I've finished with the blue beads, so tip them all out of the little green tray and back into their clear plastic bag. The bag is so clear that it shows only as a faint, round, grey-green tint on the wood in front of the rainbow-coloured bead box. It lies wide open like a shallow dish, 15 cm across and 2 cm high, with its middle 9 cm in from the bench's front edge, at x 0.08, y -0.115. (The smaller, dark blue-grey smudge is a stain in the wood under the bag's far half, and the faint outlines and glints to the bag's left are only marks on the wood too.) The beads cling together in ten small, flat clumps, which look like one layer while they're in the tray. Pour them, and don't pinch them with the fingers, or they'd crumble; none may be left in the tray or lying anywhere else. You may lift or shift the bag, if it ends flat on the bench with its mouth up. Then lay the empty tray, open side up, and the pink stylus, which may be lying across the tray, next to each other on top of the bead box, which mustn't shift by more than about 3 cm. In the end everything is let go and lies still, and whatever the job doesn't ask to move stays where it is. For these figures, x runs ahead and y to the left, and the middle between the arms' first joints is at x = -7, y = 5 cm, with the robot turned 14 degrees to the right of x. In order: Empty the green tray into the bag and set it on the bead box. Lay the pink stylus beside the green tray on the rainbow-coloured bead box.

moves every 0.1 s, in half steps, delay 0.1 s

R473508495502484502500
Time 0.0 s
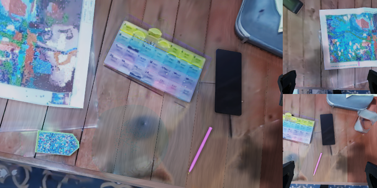C569 R600639307508588547598501481090 L425639341508589545599499485090

R445516492504468504500
R420522487507456505500
R406520487511450507500
R431510492511460505500
R431512494511462505494
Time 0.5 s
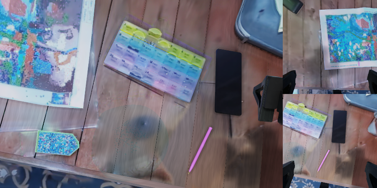C569 R590644305497588548600503499090 L425639341508589545599499485090

R427518496511460505494
R431520494509464505500
R429520492511462507500
R425522493511462507500
R429522492511464507500
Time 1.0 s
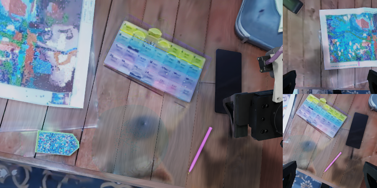C569 R578649303484586549598506521084 L425639341508589545599499485090

R425524493511464507500
R425526494511462507500
R427526494511464507500
R427528492511464507494
R425530493513464507493
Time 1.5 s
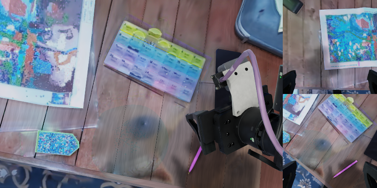C569 R563657301471584546590507544083 L425639341508589545599499485090

R427528494511464507500
R425530494511464509500
R425530496511464509500
R427532494511466509500
R427532494513464509500
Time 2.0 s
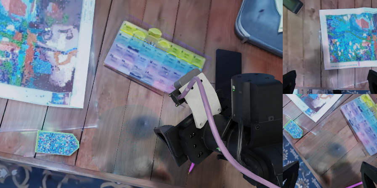C569 R550666298459582540577508563078 L425639341508589545599499485090

R425534496513464511500
R427534496511466511500
R425536498511464511494
R425538498511462511494
R429536498511464511500
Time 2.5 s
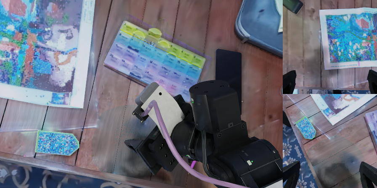C569 R537676296449580532562508578074 L425639341508589545599499485090

R429538496511462511500
R425540496514460513500
R431536496514462513500
R431540494514460513500
R431540496514458513500
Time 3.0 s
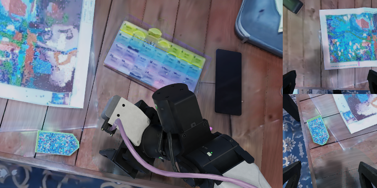C569 R525688294441578522543508590073 L425639341508589545599499485090

R437534495512462513500
R439538493512460513500
R443536492512460515500
R445536492512460513500
R455532491509470511500
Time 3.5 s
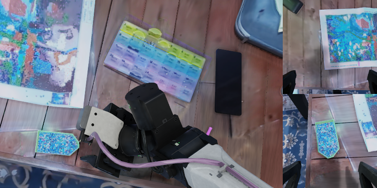C569 R516697294435575512524506597073 L425639341508589545599499485090

R461524490507478511500
R467518492505486509500
R475516493503490508500
R479514492503492506500
R483514492501494506500
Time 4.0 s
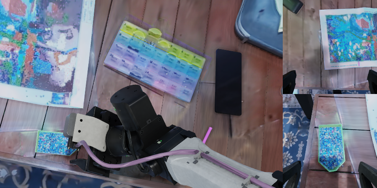C569 R510704293432573507512502599073 L425639341508589545599499485090

R485516490498494504500
R485516490498496504500
R485516490
R489512491
R493508493
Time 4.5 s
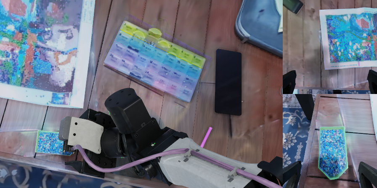C569 R507707293431572506510501599073 L425639341508589545599499485090

R495504494
R497504492
R499504492
R499506490
R499506490
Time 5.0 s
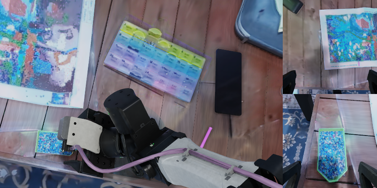C569 R507707293430571507510500599073 L425639341508589545599499485090

R499504492
R499500494
hold
hold
hold
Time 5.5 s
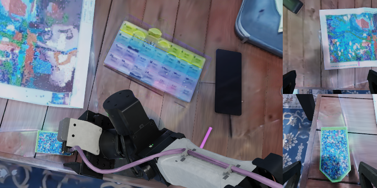C569 R507708292430571506510502599073 L425639341508589545599499485090

hold
hold
R487506508
R473516513500498500500
R470528518
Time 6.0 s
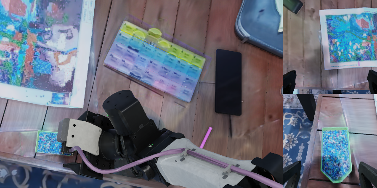C569 R506709291430572504509503600073 L425639341508589545599499485090

R470528524
R477516525506500503500
R482510520506500503500
R490508515
R495510511
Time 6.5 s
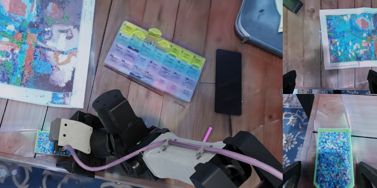C569 R503714293430571503508503600072 L425639341508589545599499485090

R499510508502502498492
R501510506502502496492
R503510506500502496486
R502510504500502496490
R502510504500502496484
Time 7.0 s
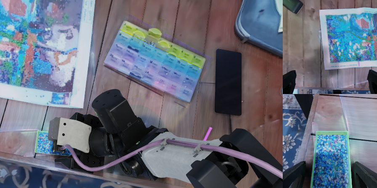C569 R502714294429570504507502600058 L425639341508589545599499485090

R502510504499502494489
R504510504499502494488
R504510502499502494492
R506510501499502494493
R506510501499502494493
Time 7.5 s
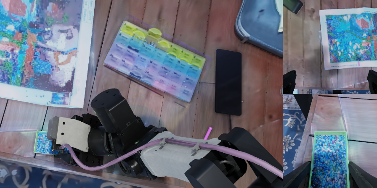C569 R501714294428570504507502600046 L425639341508589545599499485090

R508498499
R508486497
R506466499
R506448499
R504426500
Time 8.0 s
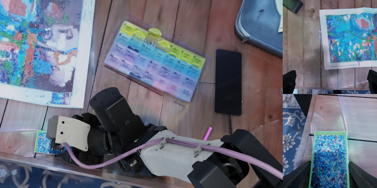C569 R502713294431572503508503600046 L425639341508589545599499485090

R494408505503500506490
R489420509505498509490
R489444507505498509490
R492468503503498508490
R493470505505498509490
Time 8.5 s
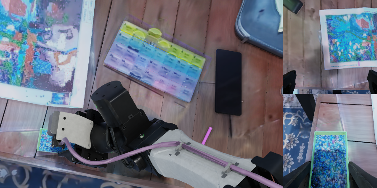C569 R503706293433575503509505599046 L425639341508589545599499485090

R487466510507498511490
R485464512510498513490
R485466510507498511490
R487472510507498511490
R489482507505498507490
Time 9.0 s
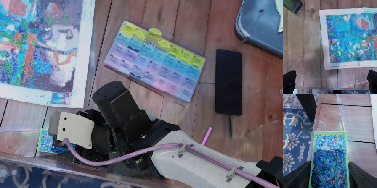C569 R503704293433574503509504600046 L425639341508589545599499485090

R491488505503498506490
R492492503
R496494502
hold
hold
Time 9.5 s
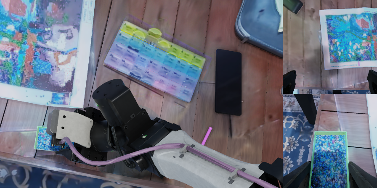C569 R502702294430572504508503600046 L425639341508589545599499485090

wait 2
R529498505500496500490
R559496509500492500490
R557500506500492498504
R568508496497488494490
R577514485493484493493
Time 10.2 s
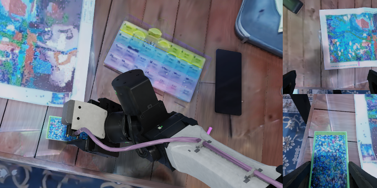C569 R508699299429570506508500600046 L425639341508589545599499485090

R593514483491482491493
R573512486493486493493
R568508480493480493490
R572506480493478491490
R587506486493478491490
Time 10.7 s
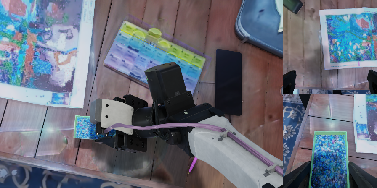C569 R522699301431572502503499600046 L425639341508589545599499485090

R570510480491482491490
R569516470486480487490
R575522465484478484490
R587520472484480482490
R571520472484484484490
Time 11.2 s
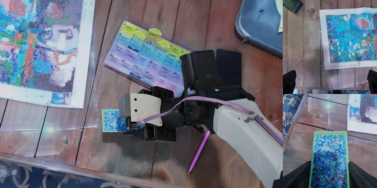C569 R534697305434575501496495600046 L425639341508589545599499485090

R573522466485480478490
R581526465484478470490
R587526470484478466490
R592528473485480457490
R585528468486478451504
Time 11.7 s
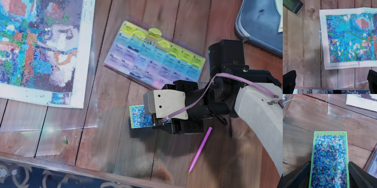C569 R550697309444583500488492599046 L425639341508589545599499485090

R562524461488478445490
R544518461489482443493
R526508461491484441493
R514496466495486440493
R515492470499492440490
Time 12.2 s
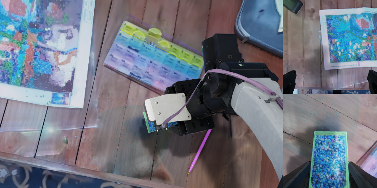C569 R556698308471596498473493596046 L425639341508589545599499485090

R519494472501496437490
R521494471503498437490
R521494473505498437490
R521492475509498437490
R520492478511498436504
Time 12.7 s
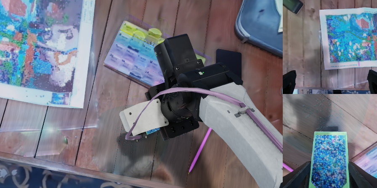C569 R552696307501600506462495592046 L425639341508589545599499485090

R518492478515500436490
R518494480517500436493
R516500480517500434493
R518502480516500432493
R516500482520498431490
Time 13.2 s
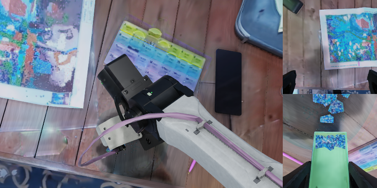C569 R546694305527594520454494589046 L425639341508589545599499485090

R518494484523498433490
R519490486527496433490
R521484488527496435490
R527484491522498445490
R531480492520496447490
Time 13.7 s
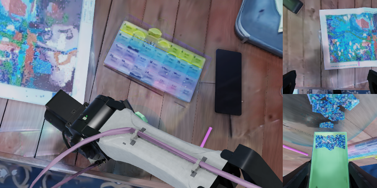C569 R540695303550579534449495586046 L425639341508589545599499485090

R531476492518496450504
R525478493518494448490
R525480493513494454493
R527476493515492452493
R529472493518490450493
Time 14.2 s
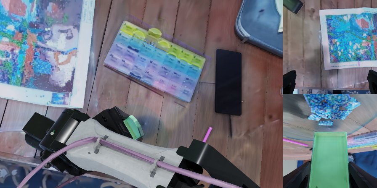C569 R539694301561567543448494585046 L425639341508589545599499485090

R523472491518488446490
R525474493513490454490
R528474499508492463490
R530472503505494469490
R529474503503494470490
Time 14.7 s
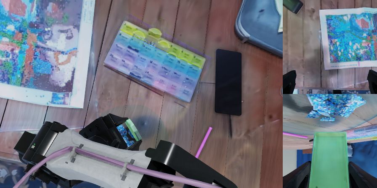C569 R538693300567555549446492584046 L425639341508589545599499485090

R529476503501492470490
R527478503499492470490
R524482501497492472490
R522486498498494478490
R516488496496496484490
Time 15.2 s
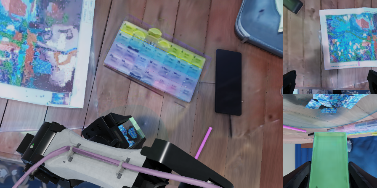C569 R540692301570549551443495582046 L425639341508589545599499485090

R512492497497498490490
R509498495497500494490
R506502495
R504504496
hold
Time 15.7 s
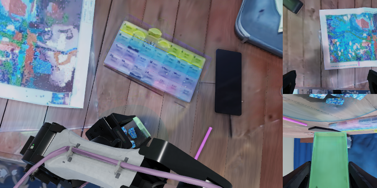C569 R542690301572546552442499582046 L425639341508589545599499485090

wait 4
R500498504498506516490
R505494511496512533490
R506490517494516549490
R505484526495520559490
R501488528495518561490
R497496529493516559504
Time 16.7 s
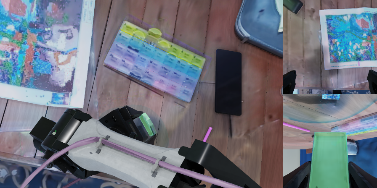C569 R545688302568557546449492586046 L425639341508589545599499485090

R495502531493514561500
R492502535493514563490
R490502539495512565490
R489502544497512565490
R487502546499510564490
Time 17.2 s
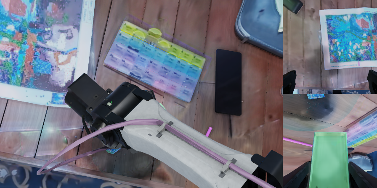C569 R550688307550580532468483593046 L425639341508589545599499485090

R483500548500510566504
R482500550502510568490
R480498555504510568493
R480498557506510568493
R479496559508510570493
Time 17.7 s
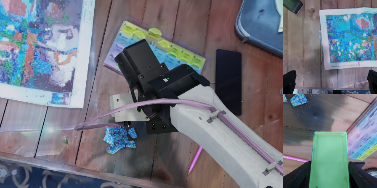C569 R555692312526594521489481598046 L425639341508589545599499485090

R479494561510510569490
R479490565512508569490
R477488567514508569490
R477490567514508569504
R479496565512510567500
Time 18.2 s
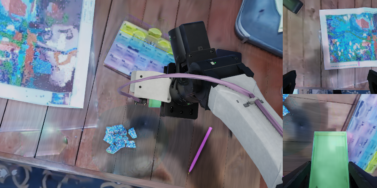C569 R558695319496599517510484598046 L425639341508589545599499485090

R481502563512510567490
R481502563512510567490
R481498565514510567490
R481494565516510567504
R483494564517512564500
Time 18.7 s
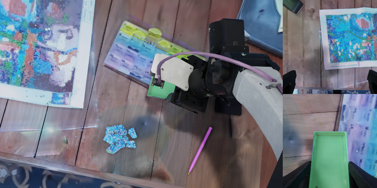C569 R560700324466593515528495596046 L425639341508589545599499485090

R485492562517512564490
R487494560517514564490
R490498557518510552490
R490498553520506538504
R492496551521502526500
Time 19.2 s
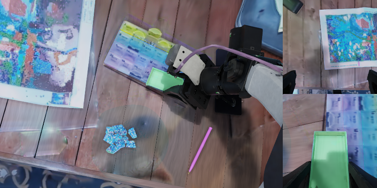C569 R560707329442579519539507592046 L425639341508589545599499485090

R493492547522500518490
R497490545522500514490
R501490542519500512490
R502494538519500510504
R504498536517502508500
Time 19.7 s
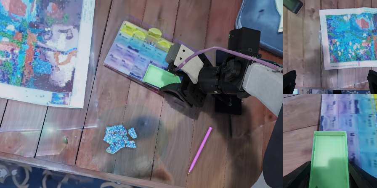C569 R559709332436574520539508592046 L425639341508589545599499485090

R506504534517502504490
R508504531514502502490
R509504527514502500490
R509502525512502499504
R511502523510502499500
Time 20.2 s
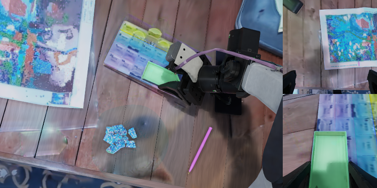C569 R558710334434571522538507592046 L425639341508589545599499485090

R510502521510502499490
R510502521510502499490
R510502519510502497490
R510500515508502497504
R507500511
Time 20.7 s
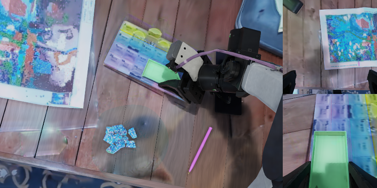C569 R559710336434571525538504592046 L425639341508589545599499485090

R505498506502500500490
hold
hold
R500498500500500500504
R500502500500500500514
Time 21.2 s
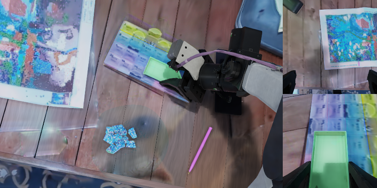C569 R560710336434571526539502592046 L425639341508589545599499485090

R500504500500500500513
R500488500500500500509
R498472500
R506448497
R511424495
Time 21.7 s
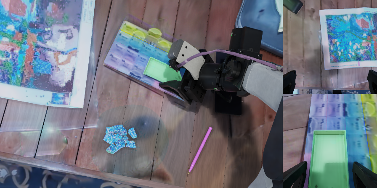C569 R560710336435571526539503592058 L425639341508589545599499485090

R511416489500514502500
R503416488500526500500
R496430478498538500500
R495446472492546503500
R499456472492550503500
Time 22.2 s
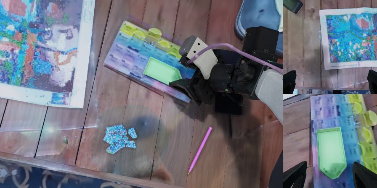C569 R564701333442575531553506585058 L425639341508589545599499485090

R497454476496550502500
R499456474498550500500
R501458470498552500500
R504462467498552500500
R506466463498552500500
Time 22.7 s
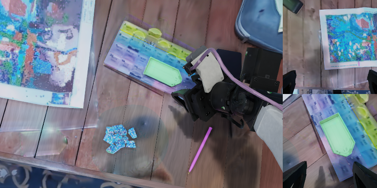C569 R566697323456580541577509563058 L425639341508589545599499485090

R508470461498552500495
R507474457496552500495
R509480453496552500493
R510486447494554501500
R512492442492554501494
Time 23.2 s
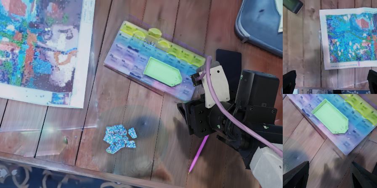C569 R569694314475583549593508535051 L425639341508589545599499485090

R513494440492554501496
R513498440492554501493
R513502438492554501495
R513506440492556499493
R517508440492556499495
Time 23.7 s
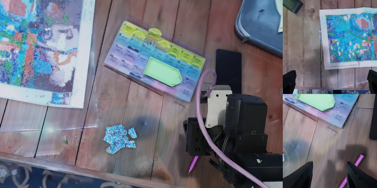C569 R571694302492587549600507504041 L425639341508589545599499485090

R518512444492558499493
R520514443494558499500
R518516448494558499495
R517514454496554498500
R514510468498544498500
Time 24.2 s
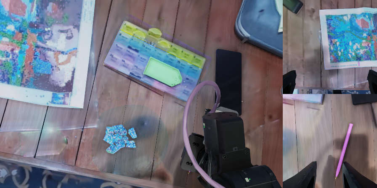C569 R574697291510591541596502472032 L425639341508589545599499485090

R513510474502534500500
R510510479504524500500
R506512481504518502500
R502510486504512502500
R503506490504510502500
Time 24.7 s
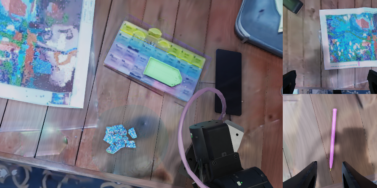C569 R576700285519592535590499455031 L425639341508589545599499485090

R501506490506510501500
R499506490506508501500
R497504492506504501500
R498498498506502501500
R498496500506502501500
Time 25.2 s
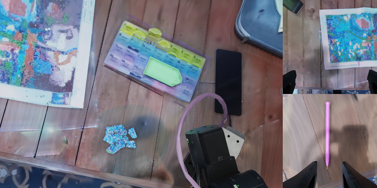C569 R577702283521592533587498451031 L425639341508589545599499485090

R496496502506500501500
R496496502506500501500
R496496502506498501500
R496496502
hold
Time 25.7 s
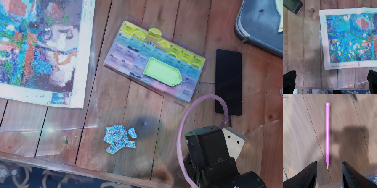C569 R576702283521592534587499450031 L425639341508589545599499485090

hold
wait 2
R506502515
R511504529
R517520546
R517534558502494502500
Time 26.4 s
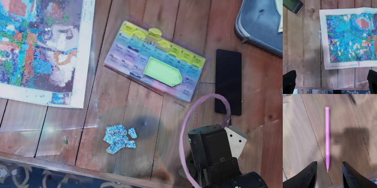C569 R578702285522591535586499449031 L425639341508589545599499485090

R506544556505490506500
R498546553507488507500
R491538543511488507500
R489530542513490507500
R490520533511492507500
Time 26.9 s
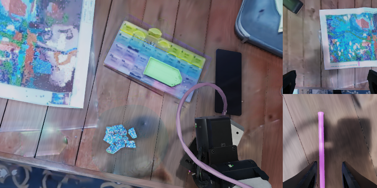C569 R581713289523592531586496449031 L425639341508589545599499485090

R491514527509494505500
R492510517507496505500
R493512507503496506500
R494512501498496504500
R494512497496496504500
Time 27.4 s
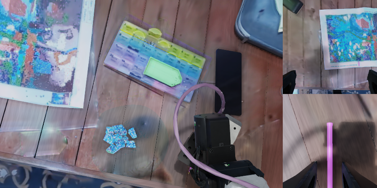C569 R581714293522590538587500450031 L425639341508589545599499485090

R493512495494496505491
R495512493494496505491
R495512493494496503483
R497512490492496503488
R499512488492498503484
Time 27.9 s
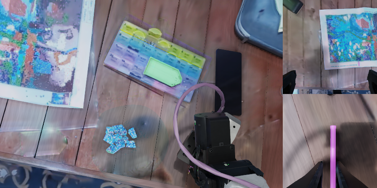C569 R580714295521590539587501451014 L425639341508589545599499485090

R498512486492498503490
R498512486492498501500
R498512486494498501500
R499498488494500501500
R499486488
R498474486492500501496
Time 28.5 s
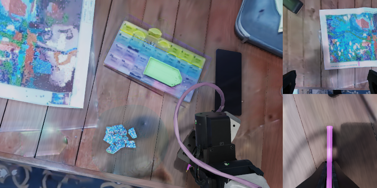C569 R580714295520590540587502451006 L425639341508589545599499485090

R499458488494500501496
R498440498
R499426508
R498438514
R499458512
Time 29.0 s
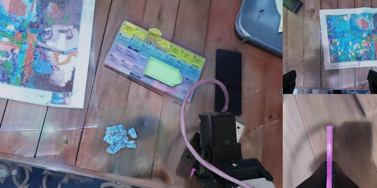C569 R580708292520592535587499452006 L425639341508589545599499485090

R499476508
R497478512
R498476520508500501496
R497474525510500501496
R497476525510500501496
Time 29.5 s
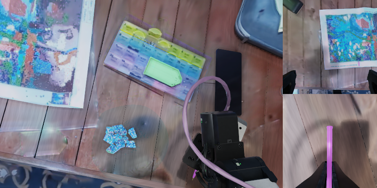C569 R580707290520593532587497452006 L425639341508589545599499485090

R498482518508500501496
R499492508
R500496504
hold
hold
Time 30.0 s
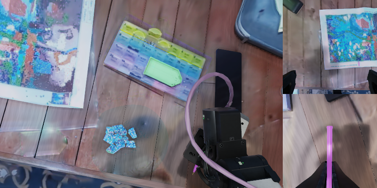C569 R580704293520591535588500452006 L425639341508589545599499485090

R494496519502484500496
R488494536502468500496
R484492552502454500496
R479490561502446500496
R473490565502442500496
R471490568502440502496
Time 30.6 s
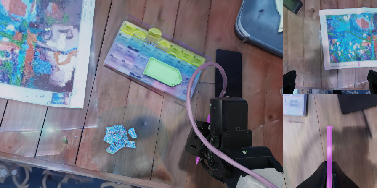C569 R579703299513592538595500469006 L425639341508589545599499485090

R470490568502438502496
R470492568502438502496
R467492566502436502496
R467494566502438502496
R469494564502438502496
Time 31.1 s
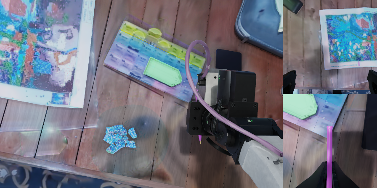C569 R575700312499592539600500503006 L425639341508589545599499485090

R469496562502438502496
R468498558500438504496
R468502554500438504496
R469508548496438504496
R469512542496438502496
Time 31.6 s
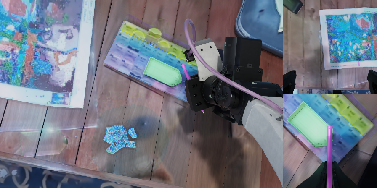C569 R572698326487591539594499534006 L425639341508589545599499485090

R470514536494438503496
R469516532494438505496
R471520527493438505496
R472524523491438505496
R474528517491438505496
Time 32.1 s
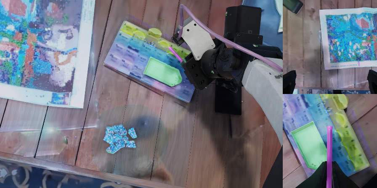C569 R568698339474591532574498567006 L425639341508589545599499485090

R473532511491438505496
R475540507491446505496
R474546505489452505496
R478552499489468507496
R479558494489480507496
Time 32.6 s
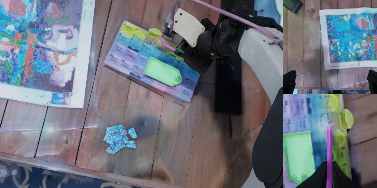C569 R565702347467592523551497586006 L425639341508589545599499485090

R480552486489490507496
R483544488491494507496
R485532490493496507496
R487526489495496507496
R486522487495496507517
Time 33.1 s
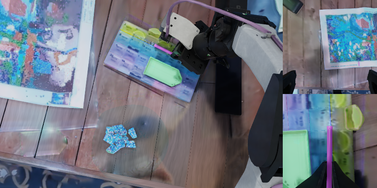C569 R565708348466592518545499589006 L425639341508589545599499485090

R486522485493496507517
R486524483493498507513
R486522483491498507500
R488522483493498507500
R492518485493498505500
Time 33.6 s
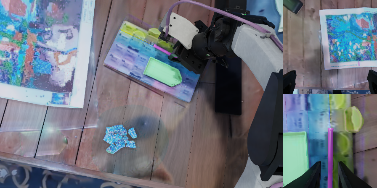C569 R564709348464592518545500589021 L425639341508589545599499485090

R495494489
R497472494
R505446493
R513422494
R524400495
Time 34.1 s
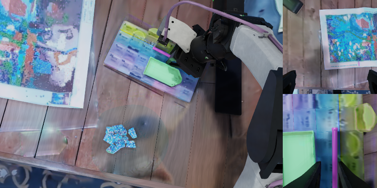C569 R563710346462592513544505590021 L425639341508589545599499485090

R530386495506500499500
R533396492506502499540
R529416489504500500540
R517442488502500500540
R509458491502500500530
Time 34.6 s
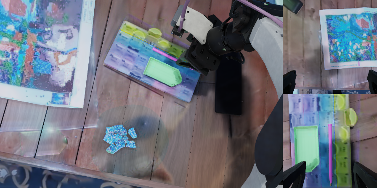C569 R568697345462591514544504590065 L425639341508589545599499485090

R506462495504500500520
R506462501506500497506
R506462503506500497500
R506462503508500497500
R507466505508500497500
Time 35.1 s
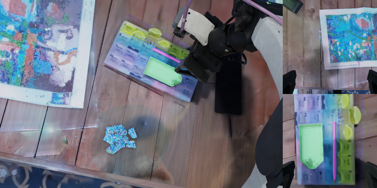C569 R568696344462591512543506590089 L425639341508589545599499485090

R506478503
R506492501
R504504500
R502506498
R502506500
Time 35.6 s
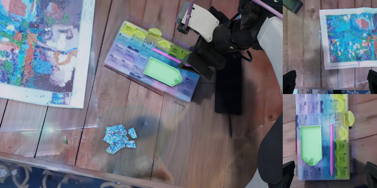C569 R568691345462591516543503590089 L425639341508589545599499485090

R502506500
R502506500
R502506500
R500506500
R500504500
R500504500
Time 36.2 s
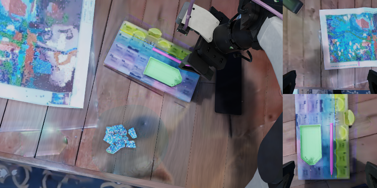C569 R569692345463591516543502590089 L425639341508589545599499485090

R500504500
R500504500
R500504500
R500504500
R500504500
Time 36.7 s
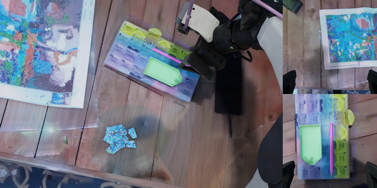C569 R569692345463591516543502590089 L425639341508589545599499485090

R500504500
R500504500
hold
R500504500
hold
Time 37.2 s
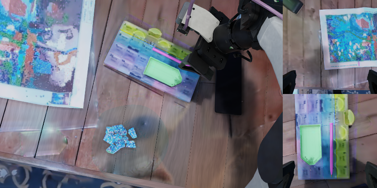C569 R569692345463591516543502590089 L425639341508589545599499485090

done
